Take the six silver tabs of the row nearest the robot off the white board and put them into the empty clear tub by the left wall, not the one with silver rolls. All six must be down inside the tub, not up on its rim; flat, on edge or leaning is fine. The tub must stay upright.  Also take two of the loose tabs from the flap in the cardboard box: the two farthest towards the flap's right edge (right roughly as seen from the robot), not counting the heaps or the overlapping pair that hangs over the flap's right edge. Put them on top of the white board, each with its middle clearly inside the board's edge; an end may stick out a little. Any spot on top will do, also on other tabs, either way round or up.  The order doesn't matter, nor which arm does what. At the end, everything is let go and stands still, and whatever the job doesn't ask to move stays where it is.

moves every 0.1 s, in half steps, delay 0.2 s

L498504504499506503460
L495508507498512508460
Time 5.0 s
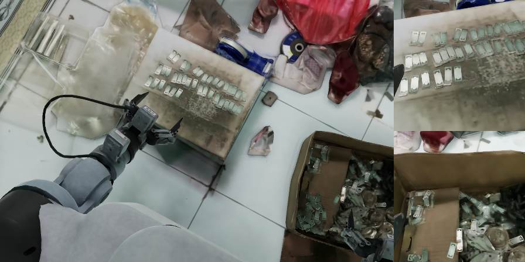C581 R603777243519560578597499477102e562683113 L484775309550557565579502438102e390699197

L488516523498526517460
L486520531497538523463
L477524543495544528476
L477526543495548531487
L474526547497550532500
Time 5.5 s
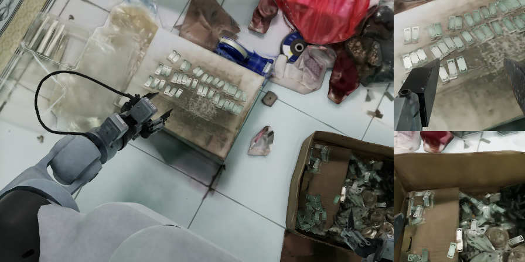C581 R603777243519560578597499477102e562683113 L482779312554567551562509422046e382699212

L474528547497550532500
L475532544495548531500e476462666
L477532543495548531500e493460661
L476534542494550534500
L476534542494550534500
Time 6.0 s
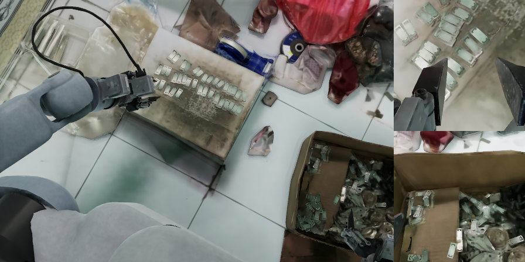C581 R603777243519560578597499477102e562683113 L476786322551583522518515403038e373694251

L478536542495548531500
L480540537495548531500
L487542526495546528500
L495542519494542526500
L499532510495528519500
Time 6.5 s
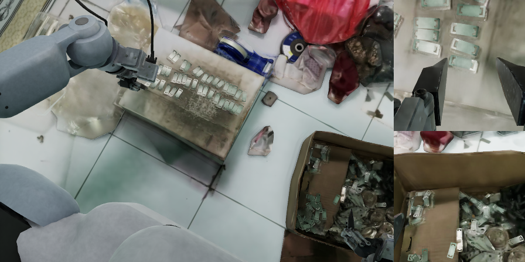C581 R603777243519560578597499477102e562683113 L470796329529596499469508405038e381693279

L502520508497516511500
L499510503499508505500
hold
hold
hold
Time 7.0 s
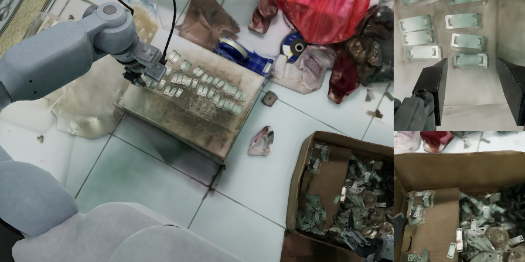C581 R603777243519560578597499477102e562683113 L470802331516598492451500413038e390698287

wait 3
L500508500
L498514501
L498516501
L499516503
L500514500
L500512500
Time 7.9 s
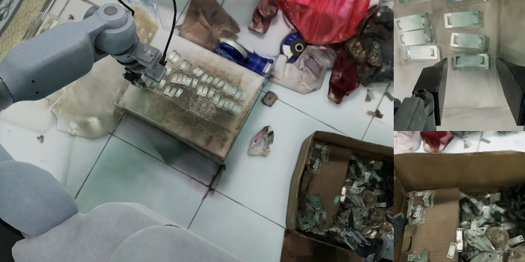C581 R603777243519560578597499477102e562683113 L470804331516598491451500413038e391699287

L499510503
L500508500
hold
hold
hold
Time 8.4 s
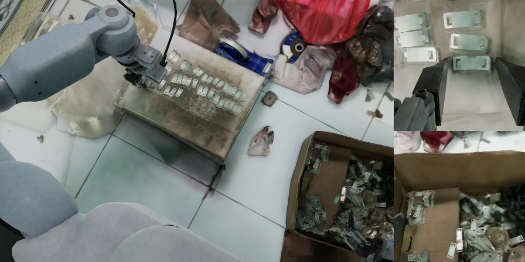C581 R603777243519560578597499477102e562683113 L470806331516598491451500413038e392700287

L500504500502500499485
L500506500502500499485
L499506498500500500489
L497502499500500500495
hold
hold
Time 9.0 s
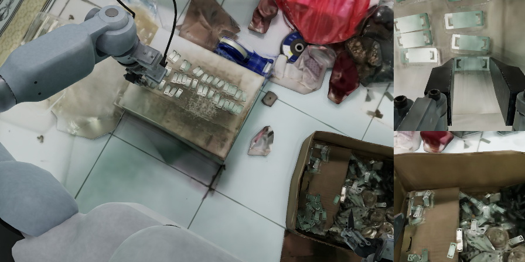C581 R603777243519560578597499477102e562683113 L470806332516598492451501413027e391699287

L497502499500500500506
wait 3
L497486499
L497470499501498502500
L469450502503498505500
L442440503503500505500
L403468507504498507500
L381498506504498507500
L367514501503498510500
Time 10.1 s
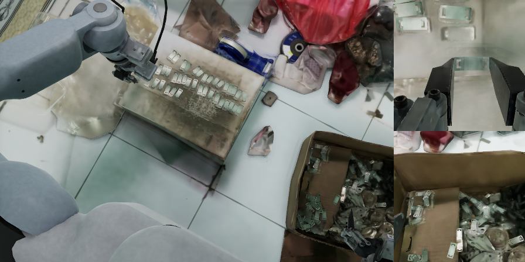C581 R603777243519560578597499477102e562683113 L463798332513599493451500413027e386693287

L364512504503498510500
L367512505503498510500
L363512507503496510500
L365512506503496510500
L361512506503498510500
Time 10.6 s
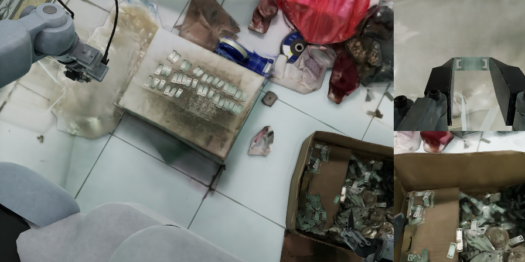C581 R603777243519560578597499477102e562683113 L429800334506600497452500412027e374674283

L366520503503498510500
L364530504502498511500
L381558502502496511500
L392580505503496510500
L434600497502496508500
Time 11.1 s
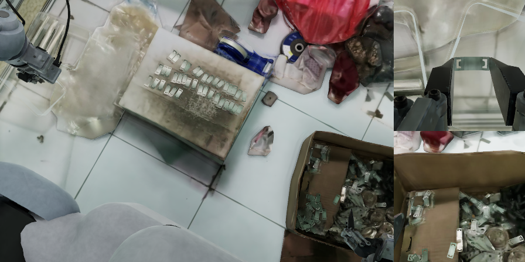C581 R603777243519560578597499477102e562683113 L397806336499600500453499412027e371665282

L458602503502496508500
L490574506
L492546507502496503500
L495518512
L503506505
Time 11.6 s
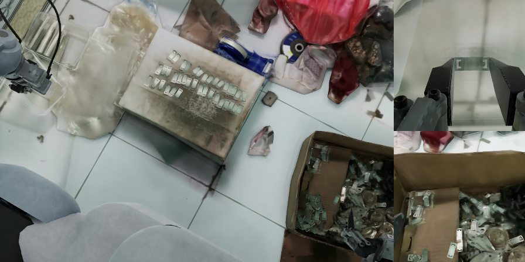C581 R603777243519560578597499477102e562683113 L384828335493600501455497411027e375683278

L499498505
L499498505
L499498503
hold
hold
hold
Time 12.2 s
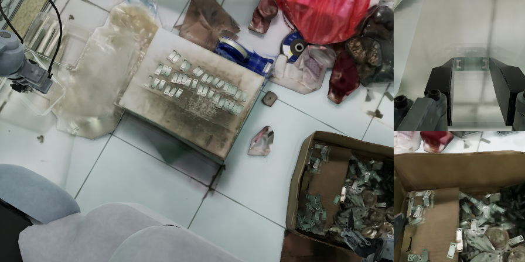C581 R603777243519560578597499477102e562683113 L384829336492600502456498410027e376686278

hold
L500500500500500500514
L500502500500500500511
L500486500499502498507
L500468500
L508430502500502496500
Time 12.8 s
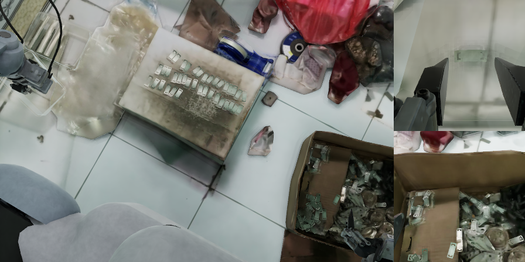C581 R603777243519560578597499477102e562683113 L384829336492600502455498410037e376685278

L521406497497504495500
L553400495496506493500
L586410490495506491500
L616438484495508491500
L628460486495508491500
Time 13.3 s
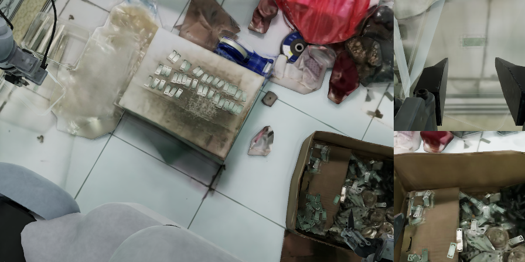C581 R603777243519560578597499477102e562683113 L390809336496600500454499411037e371669280

L641478488496506489500
L643484496498506489500
L642486494497506490500
L643484496496506489500
L641486497497506488500
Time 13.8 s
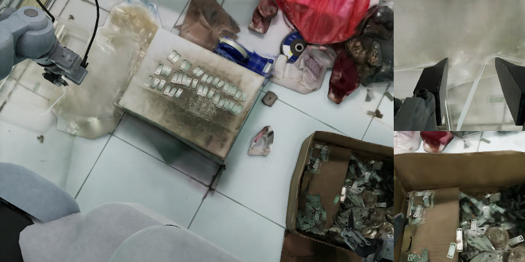C581 R603777243519560578597499477102e562683113 L421801333502600496449498414037e373672281

L639488494497504490500
L638486492495504491500
L639484494497506490500
L624500495498506492500
L615516491498506492500
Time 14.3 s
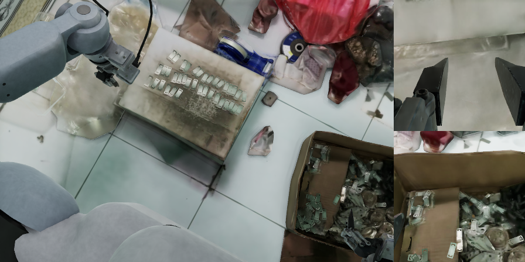C581 R603777243519560578597499477102e562683113 L455798331510599492446499416037e383691284

L566528494497504495500
L525534499
L499524505
L502508499e500494507
Le498490508
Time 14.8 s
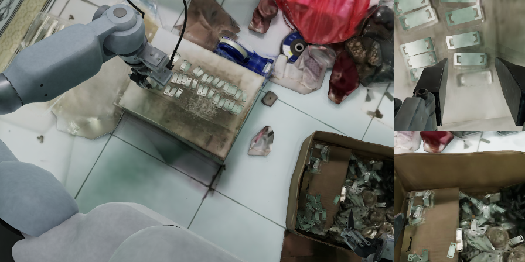C581 R603777243519560578597499477102e562683113 L474802330514598490443500418037e394702287

hold
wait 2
L500506500
L500512500
L499516498
L497518499
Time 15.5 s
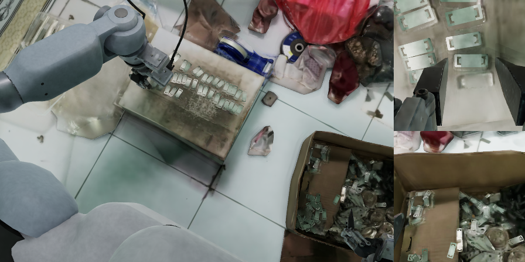C581 R603777243519560578597499477102e562683113 L474804330514598490443500418037e394701288

L497512499
L498508497
L498506497e497492506
L498506497499500498485e498490508
L498504497500500500486
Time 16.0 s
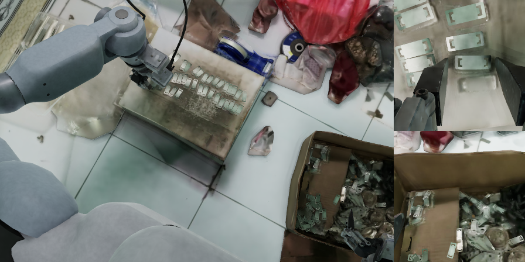C581 R603777243519560578597499477102e562683113 L474806330515598490443500418037e395702288

L498504497500500500489
L499504498500502500495
L499504498
L499504498
L499504498498500501506
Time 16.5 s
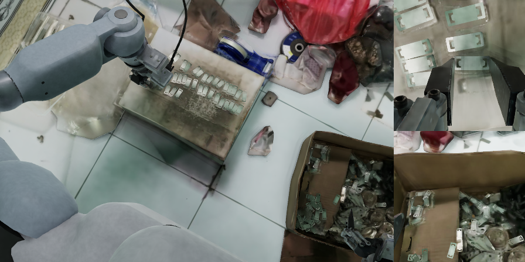C581 R603777243519560578597499477102e562683113 L474806330515598490443501418027e394701288

L499504498
L499504498
L498504497
L497490499501498502500
L497474499
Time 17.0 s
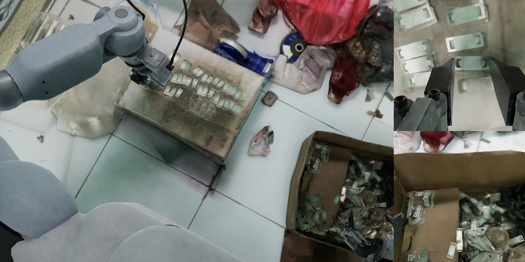C581 R603777243519560578597499477102e562683113 L474806330515598490443500418027e394700289

L467454498502498503500
L439440503503498505500
L399466505505496509500
L380498504504496507500
L365516497503496510500
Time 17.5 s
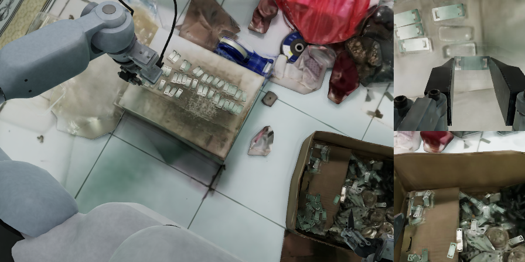C581 R603777243519560578597499477102e562683113 L465798331512599492445500416027e387693288

L363514503503494510500
L365512502502496508500
L360512505503496510500
L359514503503494512500
L360514502502494511500
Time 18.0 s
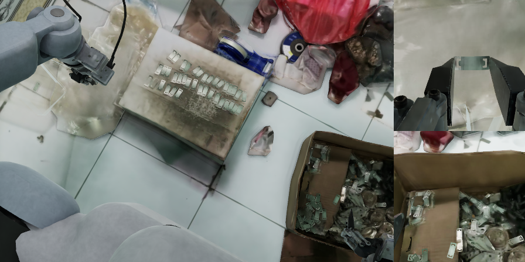C581 R603777243519560578597499477102e562683113 L433800332506600496448500415027e374675283

L363522503503494510500
L359530503504494511500
L375558496502494511500
L388580498502494511500
L428600495502494508500
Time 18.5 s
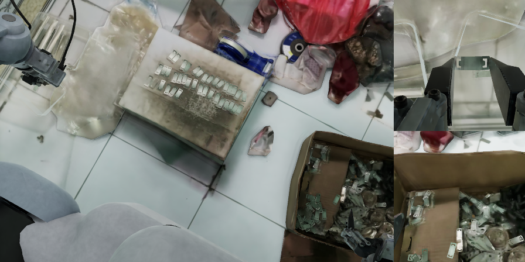C581 R603777243519560578597499477102e562683113 L400806334499600500452500413027e371664282

L455606498502494508500
L486580504502496503500
L492548507
L494518510
L498506504
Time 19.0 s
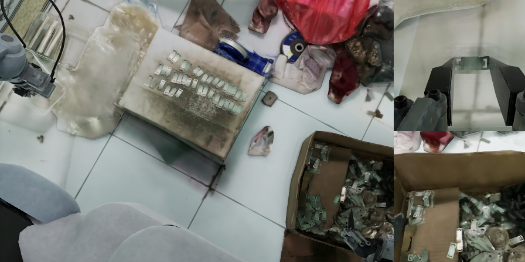C581 R603777243519560578597499477102e562683113 L387828333493600501454498411027e374681279

hold
hold
hold
L501500502501498502514
L500502500501498502511
L503486498499500498507
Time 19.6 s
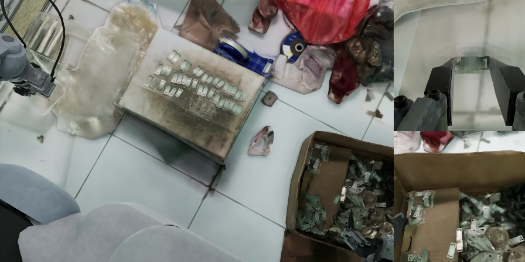C581 R603777243519560578597499477102e562683113 L386829333492600502455498411029e375683279

L502468499
L505428501499500498500
L518402499499498494500
L553398500498500492500
L585408495496502493500
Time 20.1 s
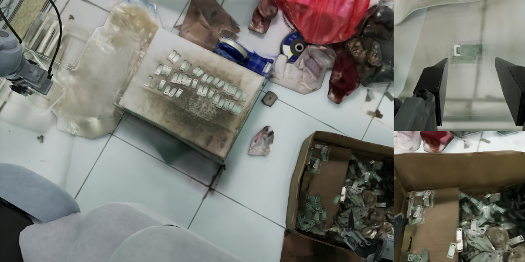C581 R603777243519560578597499477102e562683113 L388820333494600501456499410037e373676280

L620436488497502490500
L631458491498500492500
L642474490497500490500
L646480497497500488500
L642484499498498489500
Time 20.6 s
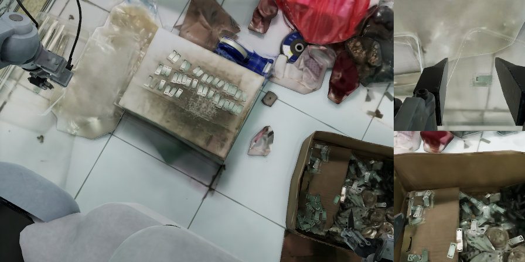C581 R603777243519560578597499477102e562683113 L411803331500600498456498410037e371666282

L641484500498498489500e529584497
L644484498498500489500e538586501
L642482499498498489500
L641482497497498490500
L636484496497500490500
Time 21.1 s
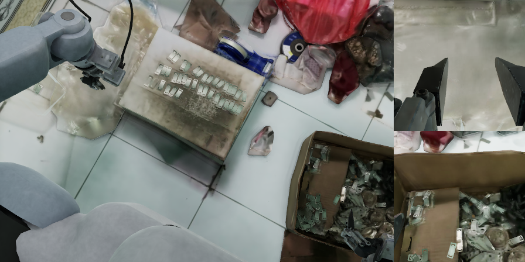C581 R603777243519560578597499477102e562683113 L442800330507600496456499410037e377682282

L625498497498500492500
L612514498498498492500
L565528497497498495500
L521534500
L497524502
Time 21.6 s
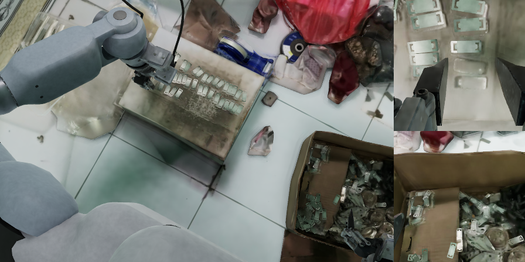C581 R603777243519560578597499477102e562683113 L477800329516598493456501410037e392700287

L499508498
hold
hold
L498506501
L497512499
L497516499
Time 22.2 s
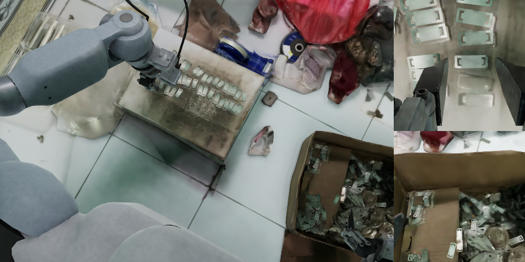C581 R603777243519560578597499477102e562683113 L478804329516598493457501410037e395703287

L496518498
L496512498
L498506497
L498504497
L498504497500500500485
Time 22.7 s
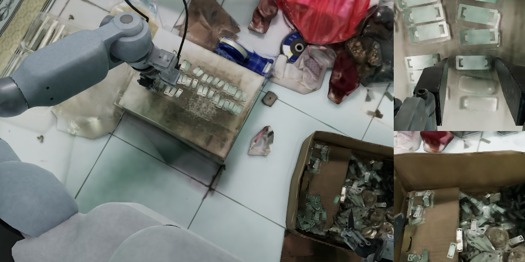C581 R603777243519560578597499477102e562683113 L478806329516598493457501410037e395704286

L498506497500500500485
L499506498500498500489
L496504498
L496504498
L498504497
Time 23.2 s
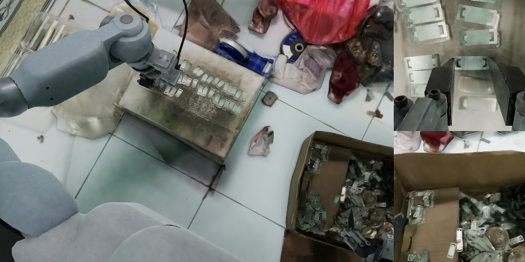C581 R603777243519560578597499477102e562683113 L478806329517598493457501410027e395704286

L498504497500500500506
L498504497
L496504498
L496504498
L496488498
L496472498499500503500
L467452498500500504500
L440440504503500505500
L396466504505500509500
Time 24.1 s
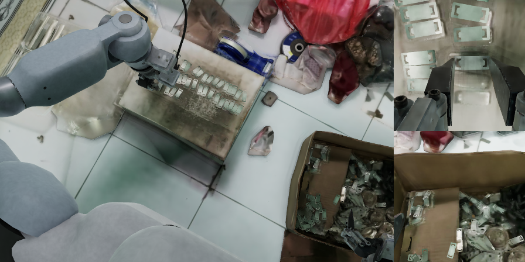C581 R603777243519560578597499477102e562683113 L476803328515599493457500410027e393701286

L377496499502500508500
L362514496501500509500
L360514502503500510500
L359514500503500510500
L358514498502500511500
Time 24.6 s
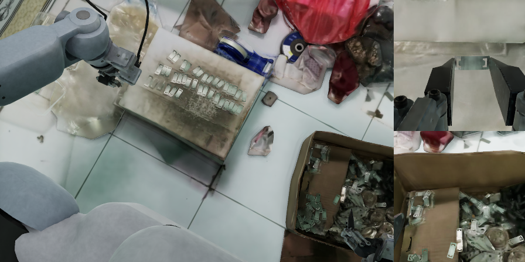C581 R603777243519560578597499477102e562683113 L449798330509599496456501410027e379685283

L357514499502500511500
L358514501502500511500
L357522499502498511500
L359528500502498511500
L371556496503500512500
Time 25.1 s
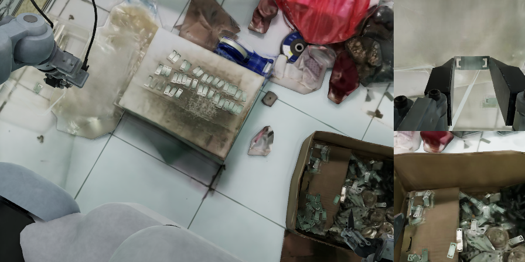C581 R603777243519560578597499477102e562683113 L415802331502600499455500411027e371668281

L385580497503500512500
L425602490501498509500
L455608498502498508500
L486578504e521588476
L493550504e518558483
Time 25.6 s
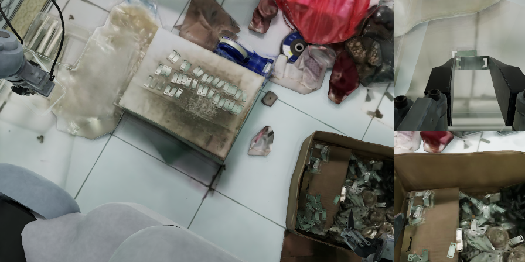C581 R603777243519560578597499477102e562683113 L390820331494600501454498411027e371673278

L493518508
L496504505
L499498505
L500498504
hold
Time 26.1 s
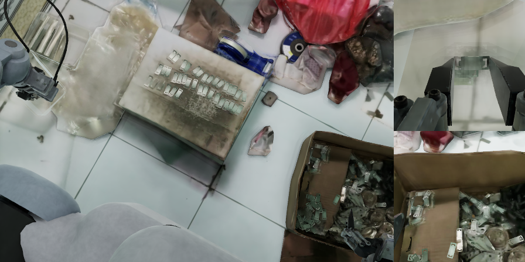C581 R603777243519560578597499477102e562683113 L388829331493600502455498411027e374685275

hold
L501500502501498502514
L501500502501500502511
L504484500499500498507
L502468499
L504430500499498498500
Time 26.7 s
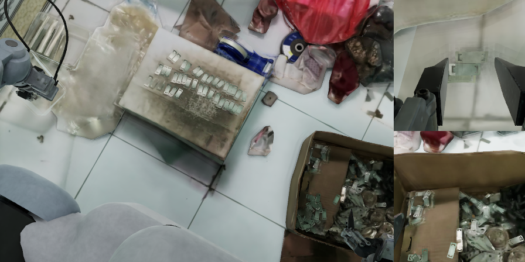C581 R603777243519560578597499477102e562683113 L389829331493600502455499411037e374683276

L518402494497498495500
L555398496498500492500
L587410491498500492500
L622440483495500491500
L631460487496500493500
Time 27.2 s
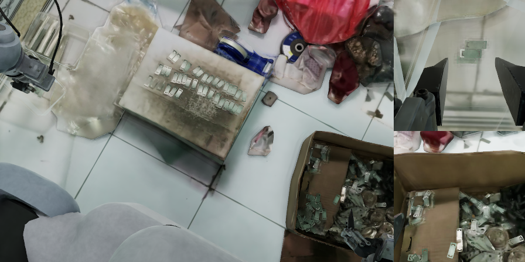C581 R603777243519560578597499477102e562683113 L393811332496600501458499409037e370667279

L646478492498500489500
L646484497498500489500
L645486495498498489500
L645486495498498489500
L644486493497498490500
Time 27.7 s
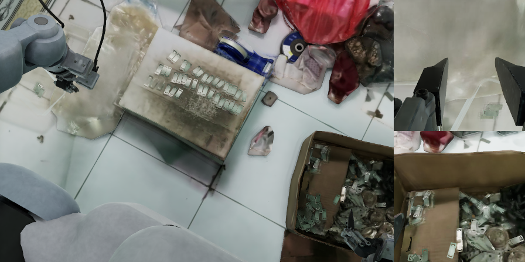C581 R603777243519560578597499477102e562683113 L428801329504600497459499409037e373675280

L643488492497498490500
L642488494497498490500
L639488494497498490500
L629500495498496492500
L613514495498498492500
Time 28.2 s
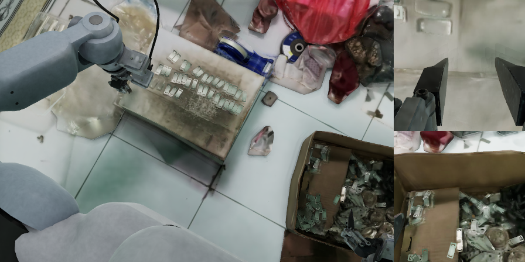C581 R603777243519560578597499477102e562683113 L464798327512599495461500408037e384695282

L565530493
L521536497
L498526501
L497510499
hold
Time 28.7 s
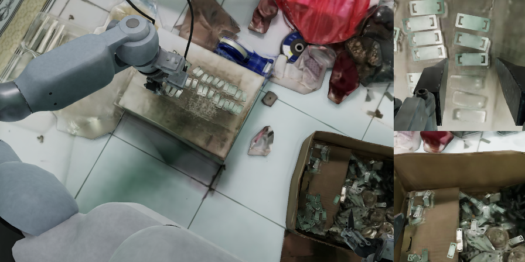C581 R603777243519560578597499477102e562683113 L482802326516598493461500408037e396706285

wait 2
L497508499
L497514499500498500500
L497518495
L496518493
L497514495
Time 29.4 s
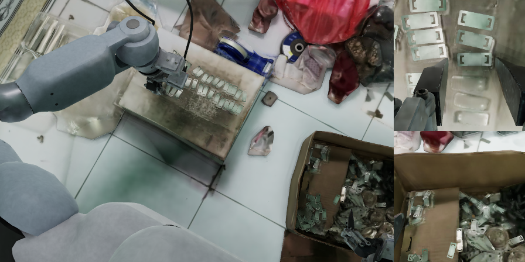C581 R603777243519560578597499477102e562683113 L482804326517598494462501407037e397707285

L498508497
L500506496
L500504496500500500486
L500504496500500500486
L500506496500500500489
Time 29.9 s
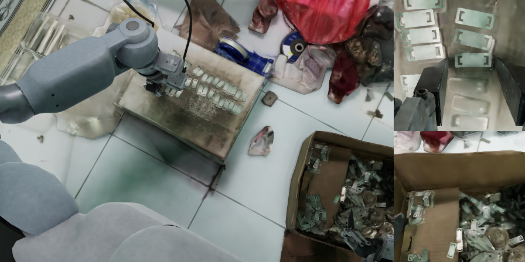C581 R603777243519560578597499477102e562683113 L482806326517598494462501407037e397707284

L500506496498500501495
L501504497
L501504497
L500504496500500500506
L500504496
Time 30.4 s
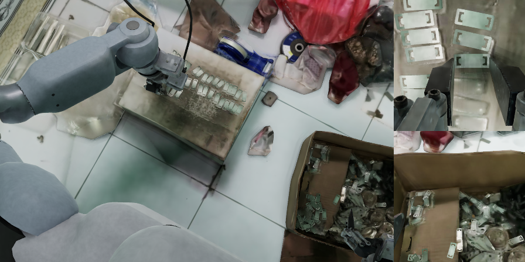C581 R603777243519560578597499477102e562683113 L482806326517598493462500407027e397707284

L501504497
L500504496
L500504496
L498488497
L498472497501500502500
L463452503500502504500
L432442509503502505500
L387468516505502509500
L367498510502504508500
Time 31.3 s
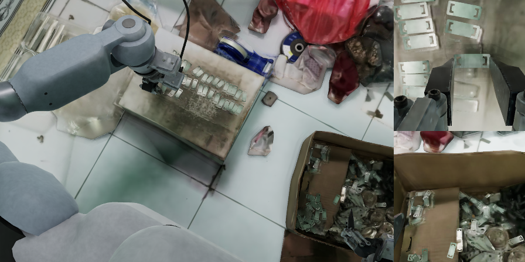C581 R603777243519560578597499477102e562683113 L477800326514599494462500408027e393703284

L353512509501502509500
L348512513503500510500
L350514512503500510500
L349514511502502511500
L347512512502502511500
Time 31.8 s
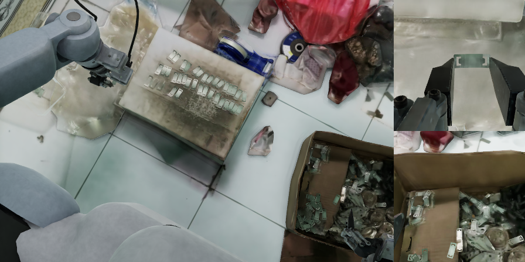C581 R603777243519560578597499477102e562683113 L443799330508600497459501409027e377684281

L348512513502500511500
L347518512503500512500
L347522512504502511500
L360550509502502511500
L370576506500500512500e502556476
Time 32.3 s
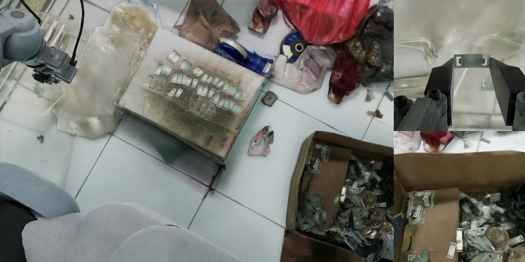C581 R603777243519560578597499477102e562683113 L407803334501600500457500410027e370669279

L417602500501498509500
L450610506504498507500
L484584505
L492554502502498503500
L494520510
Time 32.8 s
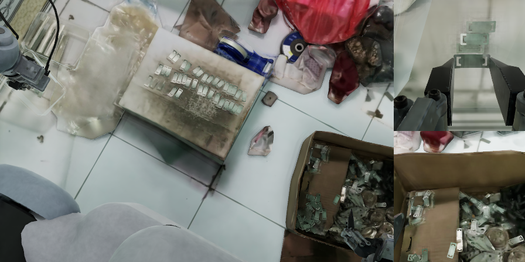C581 R603777243519560578597499477102e562683113 L385822336493600502455499411027e373681275

L501508502
hold
hold
hold
L501500502500500500514
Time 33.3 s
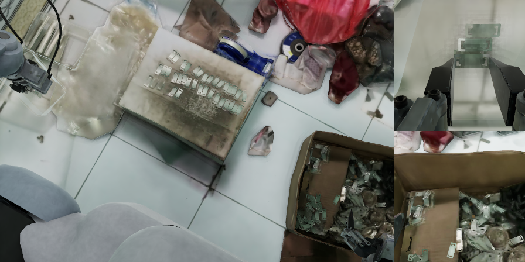C581 R603777243519560578597499477102e562683113 L384829336492600502455499411027e375687275

L501502502500500500511
L500484500499500498507
L501464497
L510422501498504497500
L527394498497506495500
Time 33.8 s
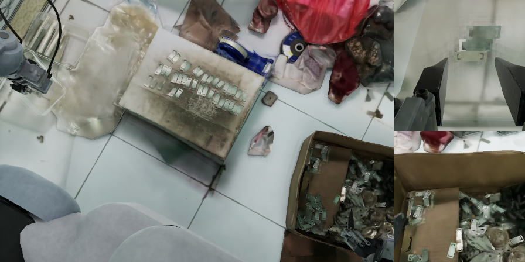C581 R603777243519560578597499477102e562683113 L384827336493600502456499410037e375685275

L566394494496506493500
L604410484495508491500
L639444477494508490500
L648466480495508491500
L659480484496508489500
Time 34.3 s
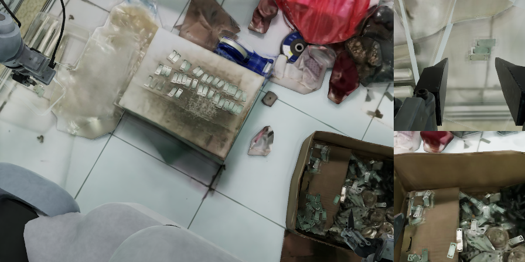C581 R603777243519560578597499477102e562683113 L398805334497600499453498412037e370668279

L657482488498508489500
L657486488498506489500
L657486484496506489500
L656486486496506489500
L653484488497506490500
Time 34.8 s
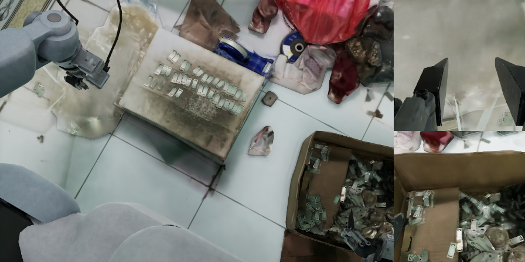C581 R603777243519560578597499477102e562683113 L435801330504600496448498415037e375682279

L652484487497506490500
L652484487497506490500
L640498486497506490500
L626512490498504492500
L570528494498502497500e547522526
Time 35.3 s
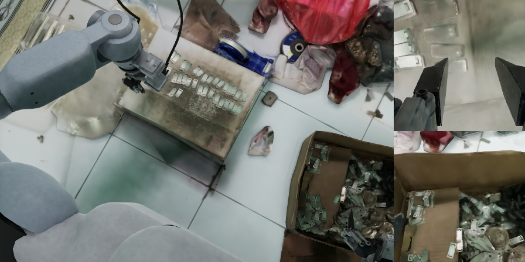C581 R603777243519560578597499477102e562683113 L473798326512599492444500417037e391701284

L527536498498502497500e521502520
L495524503
L495508499
hold
hold
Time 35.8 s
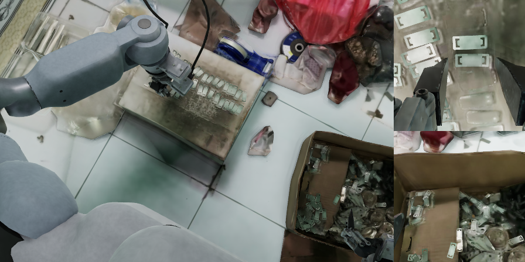C581 R603777243519560578597499477102e562683113 L486804325515598490442501419037e400707288

L500506500
L498512501
L497516499
L498516497
L498512497e502492511
L498508497e501490513
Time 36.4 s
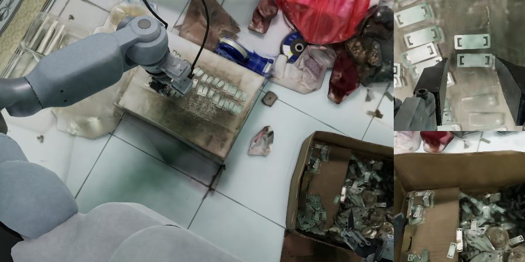C581 R603777243519560578597499477102e562683113 L486805325516598491442501418037e400707288

L498504497499502503485
L498504497499500503486
L500504500500500500489
L499504498
L497504499
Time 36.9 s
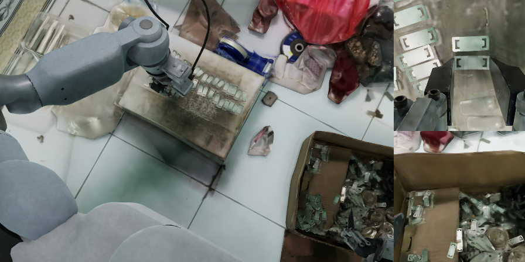C581 R603777243519560578597499477102e562683113 L486806325515598490442501419027e401706290

L497504499
L497504499500500500506
L497504499
L497504499
L497504499
L497490499
L497474499501498502500
L469452502503496505500
L444438507503496505500
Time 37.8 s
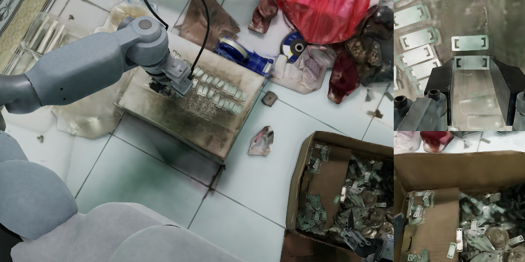C581 R603777243519560578597499477102e562683113 L486805324515598490442501419027e399704289

L405464511504496507500
L381494511504496507500e429430485
L367510505502496508500e432426482
L363510507502496508500
L367510505501496509500
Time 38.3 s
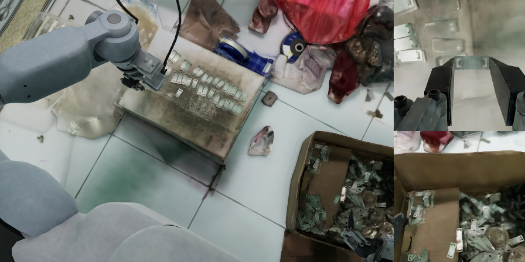C581 R603777243519560578597499477102e562683113 L469797327511599494445501417027e387694288

L364510509503496510500
L365510511503494510500
L362512508502494511500
L364512512502494508500
L361510511502494508500
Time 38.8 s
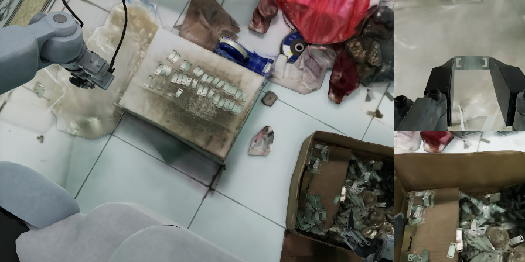C581 R603777243519560578597499477102e562683113 L432800330504600497448500415027e374673284

L360518509503494510500
L362528508503494510500
L376558502502494511500
L387580505502494511500
L430600499501494509500
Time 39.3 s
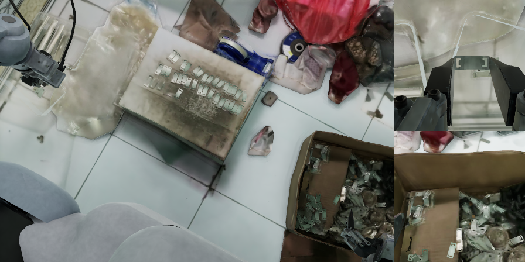C581 R603777243519560578597499477102e562683113 L400805333498600501452500412027e371663283

L454604501502494508500
L488576503502496503500
L489548502e516556484
L495518507e507530489
L498506501
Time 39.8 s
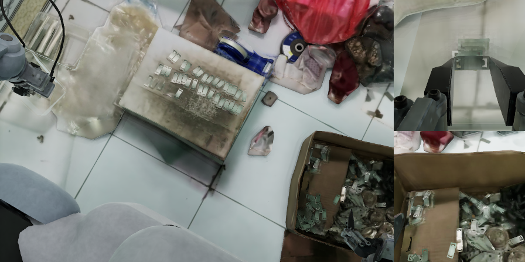C581 R603777243519560578597499477102e562683113 L387827333493600502454498411027e374680279

hold
hold
L500500500500498500514
L500502500500498500510
L501486497500500500507
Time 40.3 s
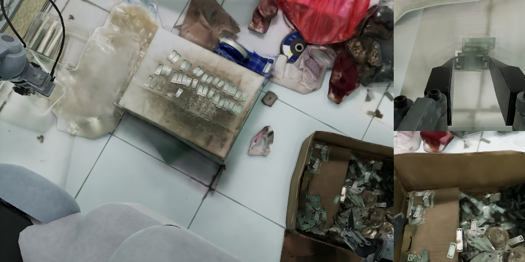C581 R603777243519560578597499477102e562683113 L386829334492600502455499411029e375683278

L501468497
L510430501498502497500
L521404500497502495500
L555400499497504495500
L586410490496506493500
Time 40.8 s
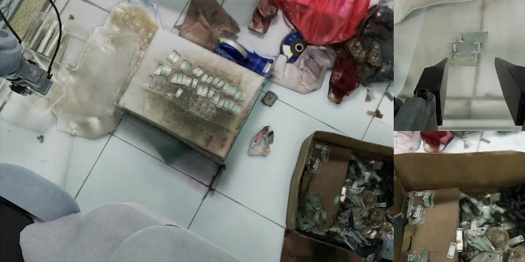C581 R603777243519560578597499477102e562683113 L387819333494600501455498411037e372675279

L621438481497508490500
L629458483498506492500
L642478483496506489500
L645484491497506490500
L641488493498504489500
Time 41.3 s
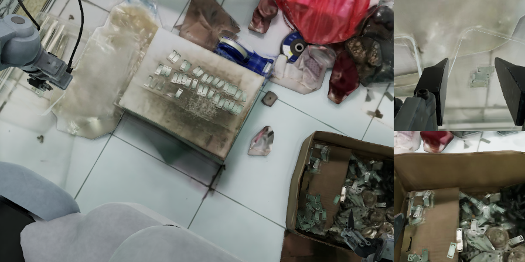C581 R603777243519560578597499477102e562683113 L410803330499600498452498412037e371665282

L646486492498504489500
L638486492498504492500e535586501
L644486489498504489500
L640486491498502489500
L638486492497504490500
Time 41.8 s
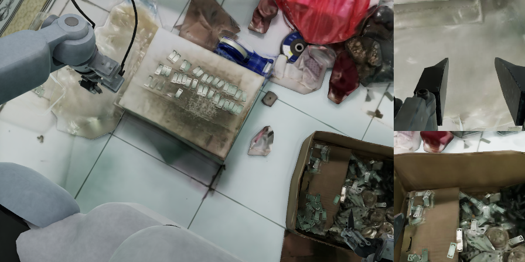C581 R603777243519560578597499477102e562683113 L444800327505600495449498414037e378684282

L639488489497504490500
L636488491498504492500
L621502490498504492500
L609516493498504492500
L560530496
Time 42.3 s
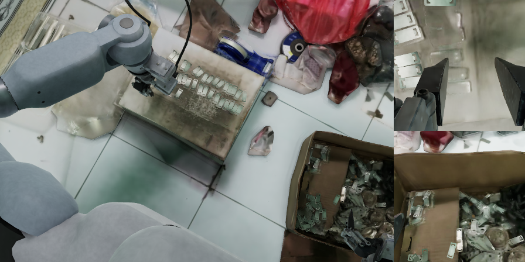C581 R603777243519560578597499477102e562683113 L478798324512599492446500416037e393701287

L522534499e521508513
L499524503e503494510
L497508502
L499500505
hold
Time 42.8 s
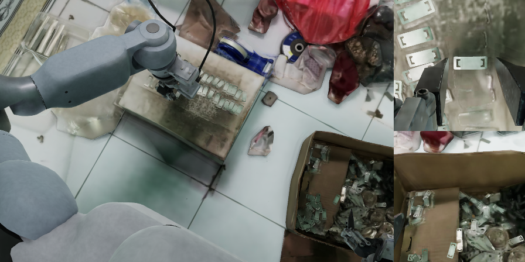C581 R603777243519560578597499477102e562683113 L490804322514598490445500417037e402707289

hold
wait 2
L500506500
L499512498
L499516498
L500516496
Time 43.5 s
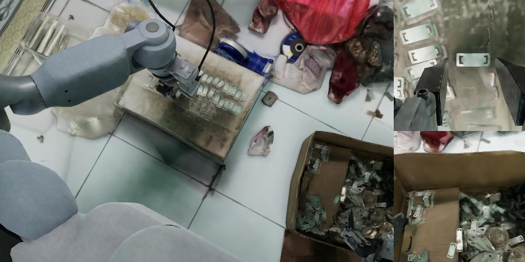C581 R603777243519560578597499477102e562683113 L489804323514599491445501416037e402707290

L499512494
L500506496
L500504496499500498486
L500506496499500498486
L497502495498500501489
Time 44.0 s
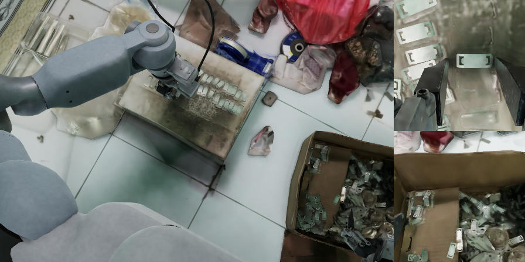C581 R603777243519560578597499477102e562683113 L489806323515598491445501416035e402707289

L497502495e500494507
L499502494
L498502497
L498502497500500500506
L498502497
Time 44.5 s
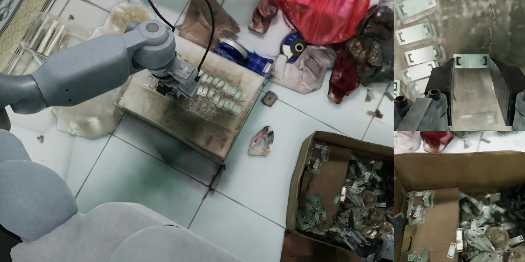C581 R603777243519560578597499477102e562683113 L489806323515598490445500416027e402707290

L498502497
L498502497
L498502497
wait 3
L499486498
L499470498
L473448506502498503500
L448434514505498504500
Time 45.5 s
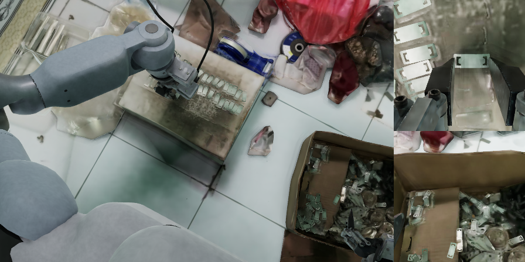C581 R603777243519560578597499477102e562683113 L488805322514598490445499416027e400705290

L409460518506498503500
L385492513505498504500
L368508511504496507500
L374506513504496507500
L372506514504496507500
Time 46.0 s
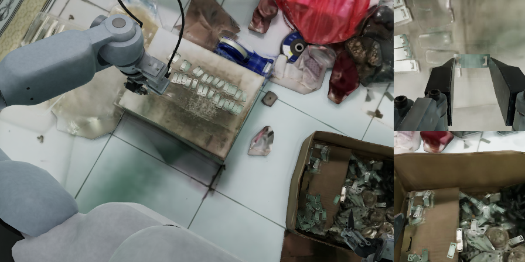C581 R603777243519560578597499477102e562683113 L470797324510599493447499415027e388695288

L372506514504496507500
L367508514505496509500
L366508515504496507500
L367508514504496507500
L365508518505496509500
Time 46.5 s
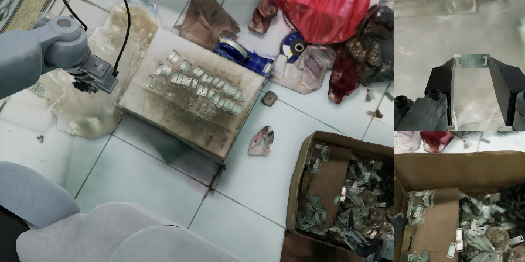C581 R603777243519560578597499477102e562683113 L434800327504600496450499413027e374674283

L367518514503496510500
L366526512503496510500
L380554509502496508500
L390576510502496508500
L431598505504494507500
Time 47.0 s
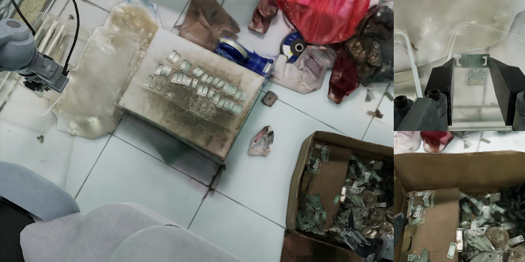C581 R603777243519560578597499477102e562683113 L404804330498600500452499412027e370660283

L459606505504494507500
L493580508
L498546513503496501500
L500516516
L505506509e502514492
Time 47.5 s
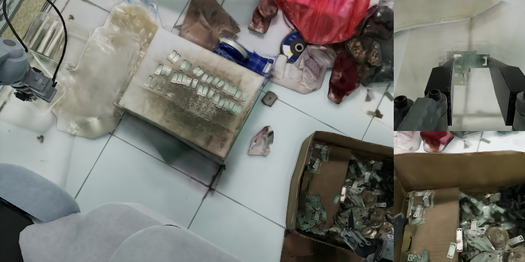C581 R603777243519560578597499477102e562683113 L388827329492600501455497411027e373679279

L506500510e500508493
L507498508
L506498506
L506498506
L505498504
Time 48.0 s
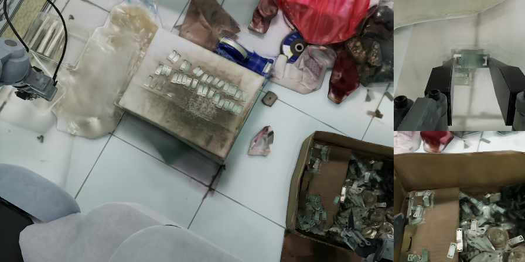C581 R603777243519560578597499477102e562683113 L388828330492600502456498410027e374682278

L505498504
L504498502
L501500502
hold
L499500503500500500514
L501502502500500500511
L500488500501500502508
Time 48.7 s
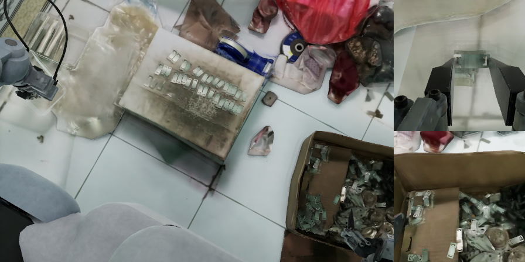C581 R603777243519560578597499477102e562683113 L388828331492600502456498410028e374681278

L499472498
L499436498
L499410498
L517394502
L538392501
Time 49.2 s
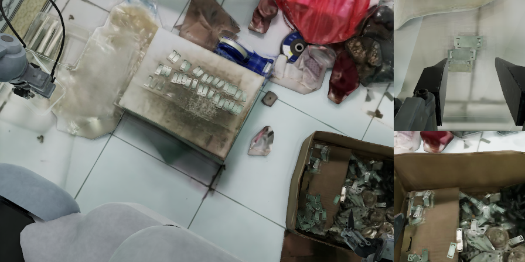C581 R603777243519560578597499477102e562683113 L388822331492600502456499410037e372676279

L566414503
L580436507
L574462504
L550474511
L519490505
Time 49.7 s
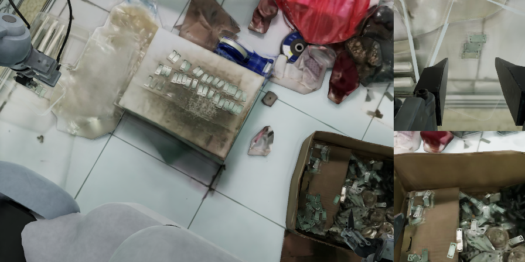C581 R603777243519560578597499477102e562683113 L400798333491600502456498410037e370656283

L508498502
hold
hold
R494510506492504502460
R491520512482506506460
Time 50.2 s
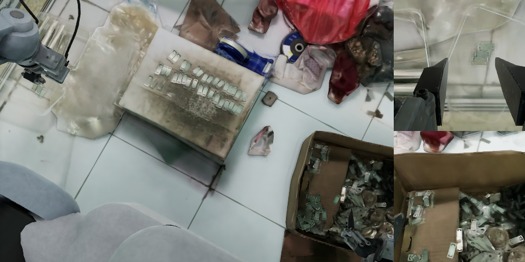C581 R603777243519560578597499477102e562684114 L404796334492600502456498410037e370656284

R477540532466514513460
R471560542451520519460
R466570554444522523461
R478582550440526523474e709542671
R492602526440518516489e704512682
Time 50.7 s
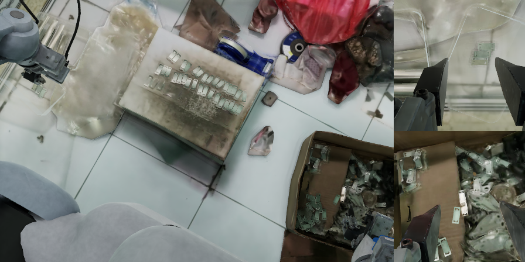C581 R599790246519584552593501463041e568695124 L404796334492600502456498410037e370656284

R500624500439516514500e652516685
R517622493457508506500e583522637
R526604501482502497500
R509574495493502500500
R499546494e513500527
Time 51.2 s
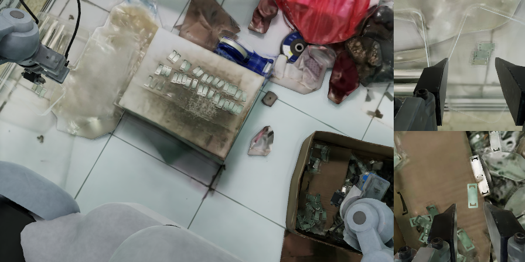C581 R596812251512598516587498451023e598703156 L404796334492600502456498410037e370656284

R507520500e520490519
R506506499
hold
hold
hold
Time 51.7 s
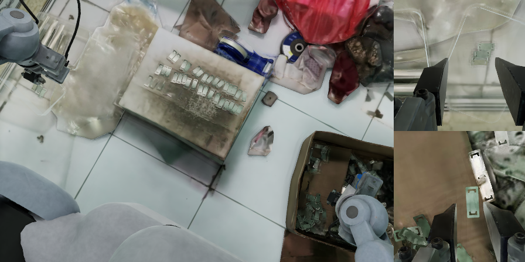C581 R597823250512598513587496450023e599705162 L404796334492600502456498410037e370656284

R501506497
R500512496
R498516492
R495516491e523482517
R494516490e529478518
R506506494
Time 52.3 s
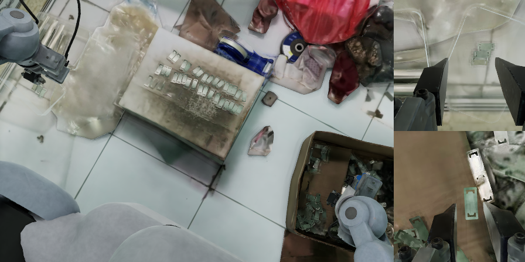C581 R596825250512598513587496450023e600705162 L404796334492600502456498410037e370656284

R502506499
R500508500
R500508500e511492512
R498504501e513490511
hold
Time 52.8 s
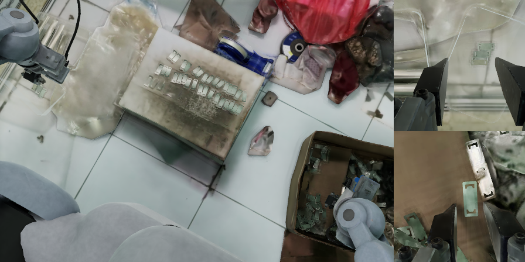C581 R597827249512598513587496450023e603703165 L404796334492600502456498410037e370656284

R500502496
R500502496
R500502496
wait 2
R501504497500500500485
R501506497500500500485
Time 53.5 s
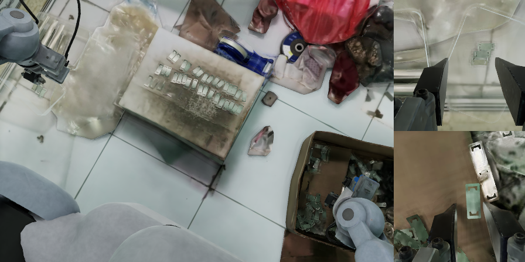C581 R596827249512598513587496450023e604702166 L404796334492600502456498410037e370656284

R496506498500500500490
R495504499e507496508
R495504499e507494508
R495504496
R495504496
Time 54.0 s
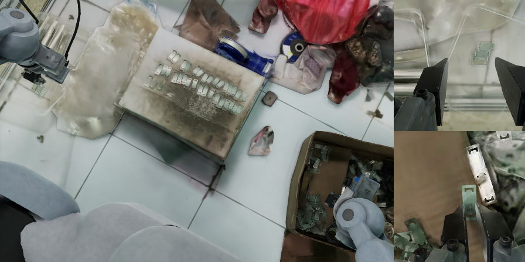C581 R597827250513598514587496450010e605701166 L404796334492600502456498410037e370656284

R495504496
R495504496
R495504496
R495488496498500501495
R495472496499500503495
R498430501503498501495
R501398506504498500506
R494374513505498501500e535426477
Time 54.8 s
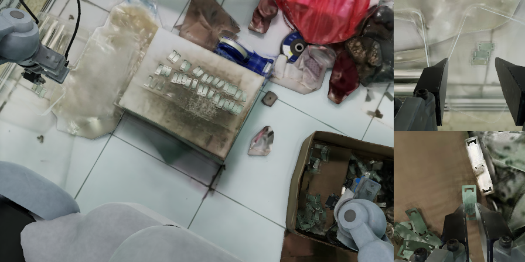C581 R597824248512599512587496450010e607698166 L404796334492600502456498410037e370656284

R487366517505498501500e535422480
R458382540507496500500
R426404556508496502500
R395446574508496502500
R389476584508498502500
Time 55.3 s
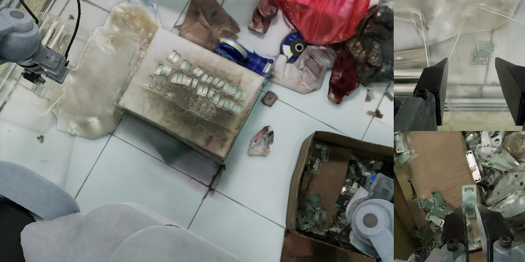C581 R595798249512598514587497450010e613685161 L404796334492600502456498410037e370656284

R377496582507498508500
R385498578504500507500
R389502576503502505500e463566593
R390502577504502507500e461558596
R392502576503500505500
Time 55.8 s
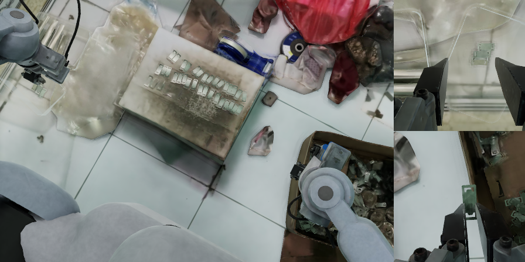C581 R564792269507598519587503451010e605705178 L404796334492600502456498410037e370656284

R392502576503500505500
R392502576504500507500
R395504574503502505500e439534590
R395506574503502505500e436526592
R393506575503500505500
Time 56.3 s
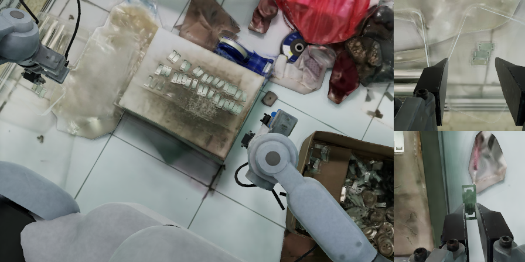C581 R535793288502598521586510450010e590719200 L404796334492600502456498410037e370656284

R412528564
R429550553501500502500
R465556527
R492546507e498494517
R503526498e509492508
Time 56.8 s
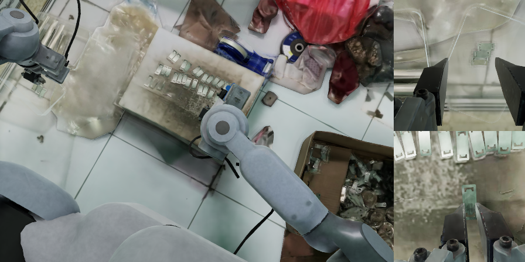C581 R513798303498597523586514450010e575724218 L404796334492600502456498410037e370656284

R505506501
R503496505
R500496504
R500496504
R500498504
R500498504
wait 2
R501500502501502502514
R501502502501502502512
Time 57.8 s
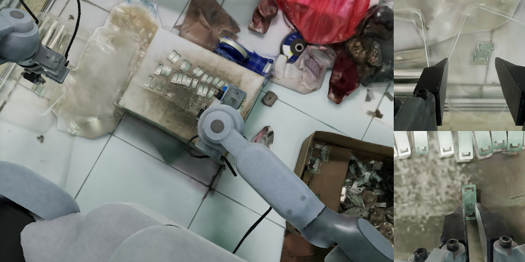C581 R512804304498597523586513450010e575723220 L404796334492600502456498410037e370656284

R503484498500500500509
R501468495e520484511
R527448475501496497500e551474496
R559438454501492495500
R586460430500490496500
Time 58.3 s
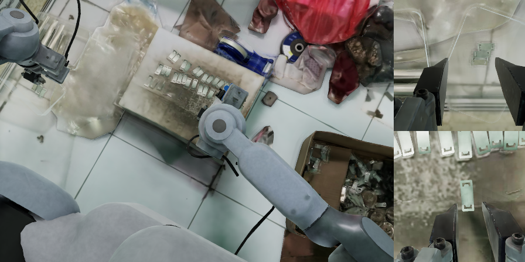C581 R512802303497597523585514449021e576722221 L404796334492600502456498410037e370656284

R596478419500486496500
R603490411497486495500
R597490407497486495500
R597492405496486493500
R597494405498486492500
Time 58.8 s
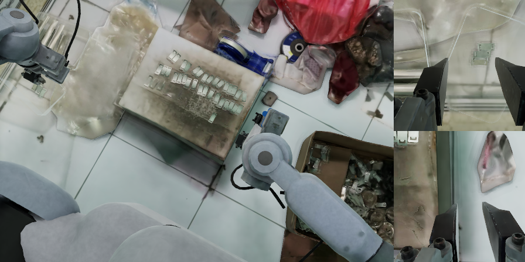C581 R537793285502598522591508458021e598711203 L404796334492600502456498410037e370656284

R598494406499486494500
R599494404497486495500
R602494404497486495500
R601496403495486496500
R599508404495486499500
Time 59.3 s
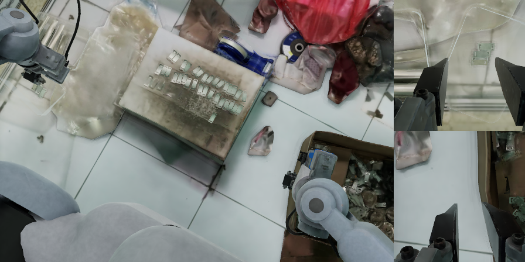C581 R565792262505598521595501470021e614692179 L404796334492600502456498410037e370656284

R598520406495488499500
R573570426494488497500
R546614448494486497500
R514632469494488501500
R509628479495490499500
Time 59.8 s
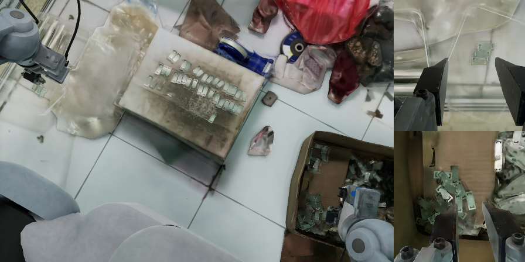C581 R587800244505598520599498483021e618674163 L404796334492600502456498410037e370656284

R503592489495494499500
R501560486
R503526494
R498510492
R497504495
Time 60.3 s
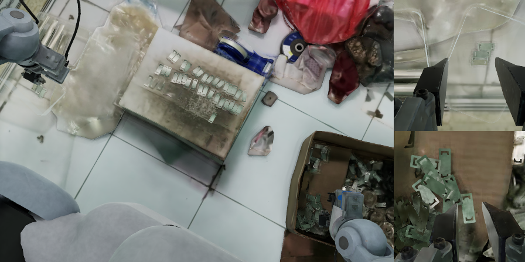C581 R588822242505598517599497490021e616685169 L404796334492600502456498410037e370656284

R497504495
R497502495
R498502497
hold
hold
hold
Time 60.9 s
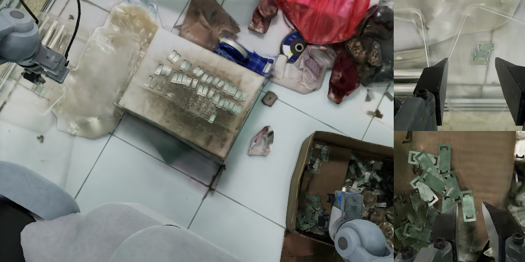C581 R588823241505598517599497490021e615686169 L404796334492600502456498410037e370656284

hold
R500508496500494500500
R499514494500490500500
R499514491500492500500
R501512495500494500500
R501512495500494500500
R501510497500494500500
R500508500e507494517
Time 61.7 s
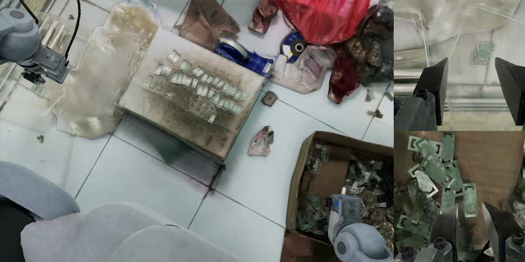C581 R588826239503599517600497496021e615686170 L404796334492600502456498410037e370656284

R502508503e507496519
R504506502
R503506498
R502504496
R502504496
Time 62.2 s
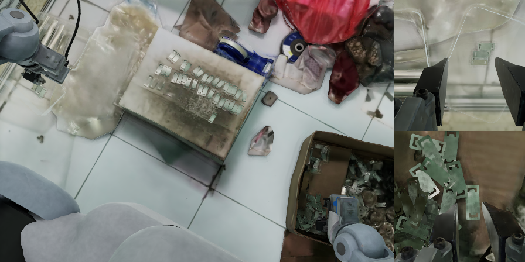C581 R588827239503598518600498499021e616686172 L404796334492600502456498410037e370656284

R502504496
R502504496
R502504496
R502504496
R502506496500500500486
R504506495500500500486
R501506495498500501491
R499502494
R499502494
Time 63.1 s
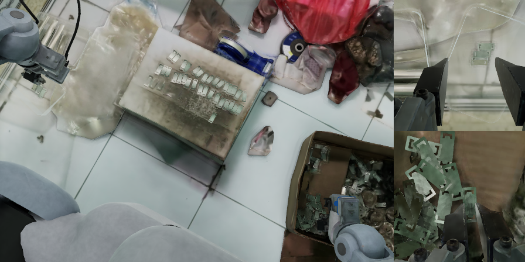C581 R588827239503598518600497499010e616686172 L404796334492600502456498410037e370656284

R499502494
R499502494
R499502494
R499502494
R499502494
R502500492497500499495
R506496490497500499506
R504480491
R502464496500502500500
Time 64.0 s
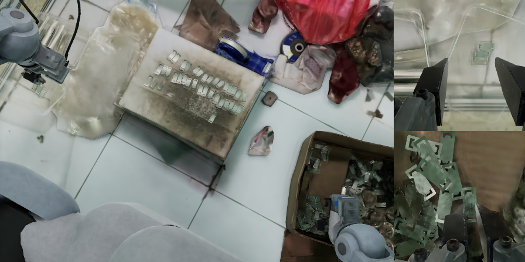C581 R588827239503598518600497499010e616686172 L404796334492600502456498410037e370656284

R500424507503510501500
R501390509505516501500
R493366520506518503500
R483358523506518503500
R449384559507518500500
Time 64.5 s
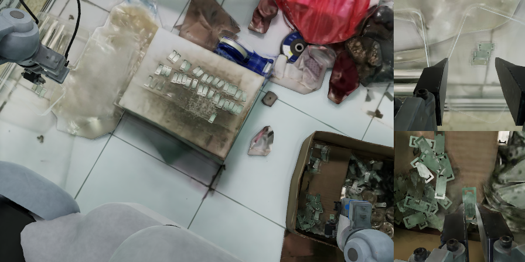C581 R590815236504599517600498492010e618677166 L404796334492600502456498410037e370656284

R416418583505518501500
R386460603507516505500
R391486604507516505500
R388498599504514507500
R397500598504514507500
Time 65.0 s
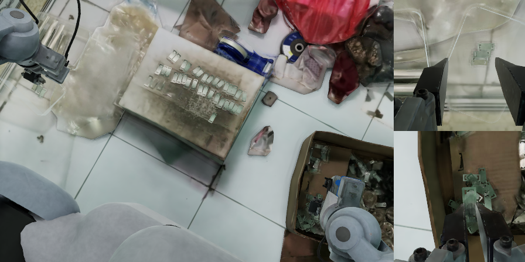C581 R573792252506598519596500472010e618680171 L404796334492600502456498410037e370656284

R399500602504512507500
R398502600504512507500
R399502602504514507500
R400502599503514505500
R400502599503514505500e418562591
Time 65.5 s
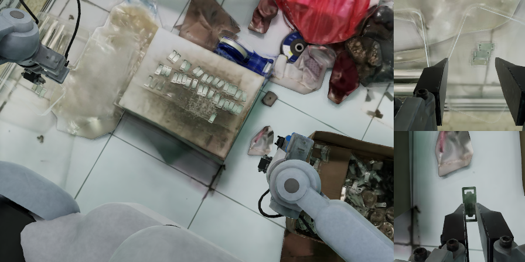C581 R545793275501598521592507460010e607703196 L404796334492600502456498410037e370656284

R399504597504512507500e414552587
R415530581501512506500
R432552567500510504500
R465556536501506502500
R492550509
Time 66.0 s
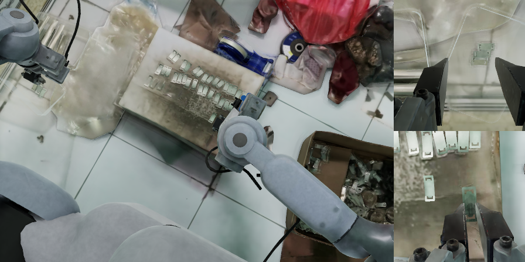C581 R519796299498597524586514451010e588717217 L404796334492600502456498410037e370656284

R505530497
R501508497
hold
Re502494508
Re502494508
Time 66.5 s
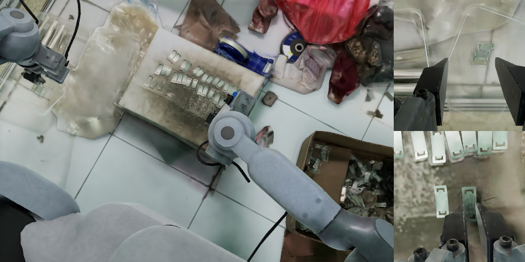C581 R517804301498597524585514450010e582719220 L404796334492600502456498410037e370656284

R500496504
hold
hold
R501500502500500500527
R500502500500500500527
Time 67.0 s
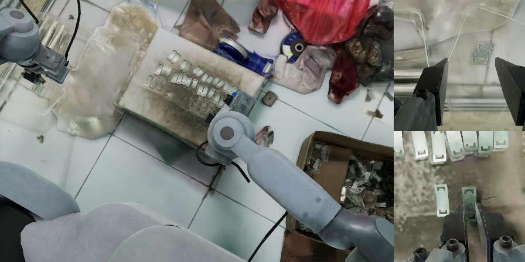C581 R517804301498597524585514450010e583719221 L404796334492600502456498410037e370656284

R500486500500500500520
R502470499500500500506
R522442485e538474499
R542424469e561464486
R567440452
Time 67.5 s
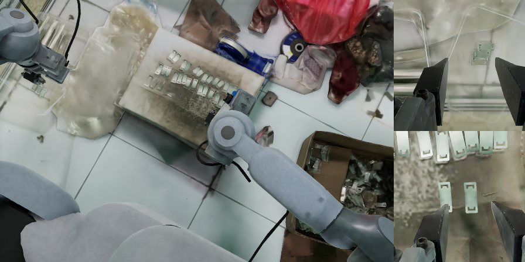C581 R517800300497597524585514450036e585717220 L404796334492600502456498410037e370656284

R576462440
R561482449
R534488467
R507494484
R503500494e508492502
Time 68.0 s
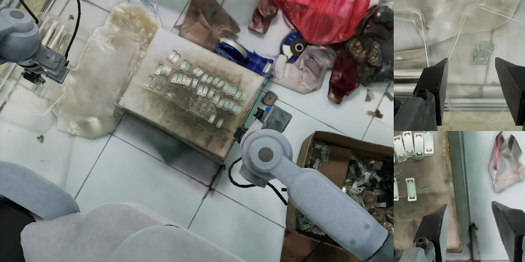C581 R532789290499597524585514449036e599709210 L404796334492600502456498410037e370656284

Re504494507
hold
hold
hold
hold
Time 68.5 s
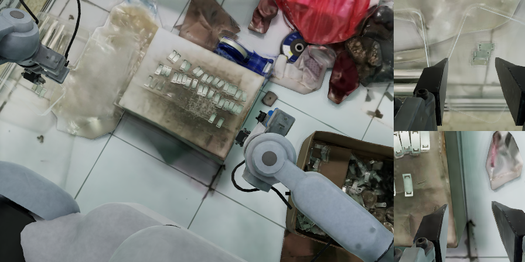C581 R533789288498597524585514450036e601708209 L404796334492600502456498410037e370656284

hold
hold
hold
hold
hold
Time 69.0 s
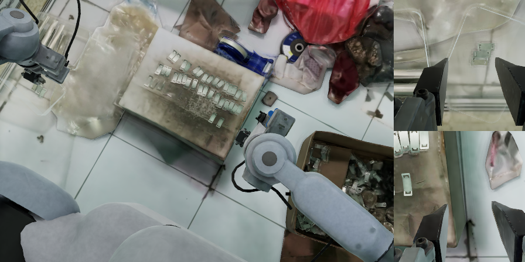C581 R533789288498597524585514450036e601708209 L404796334492600502456498410037e370656284

hold
hold
hold
hold
hold
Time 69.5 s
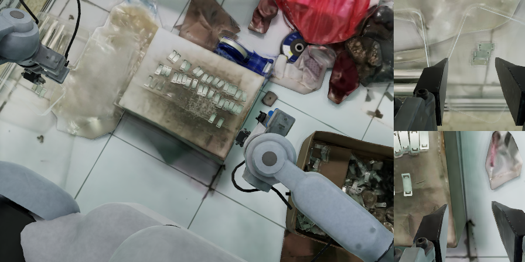C581 R533789288498597524585514450036e602707209 L404796334492600502456498410037e370656284

done
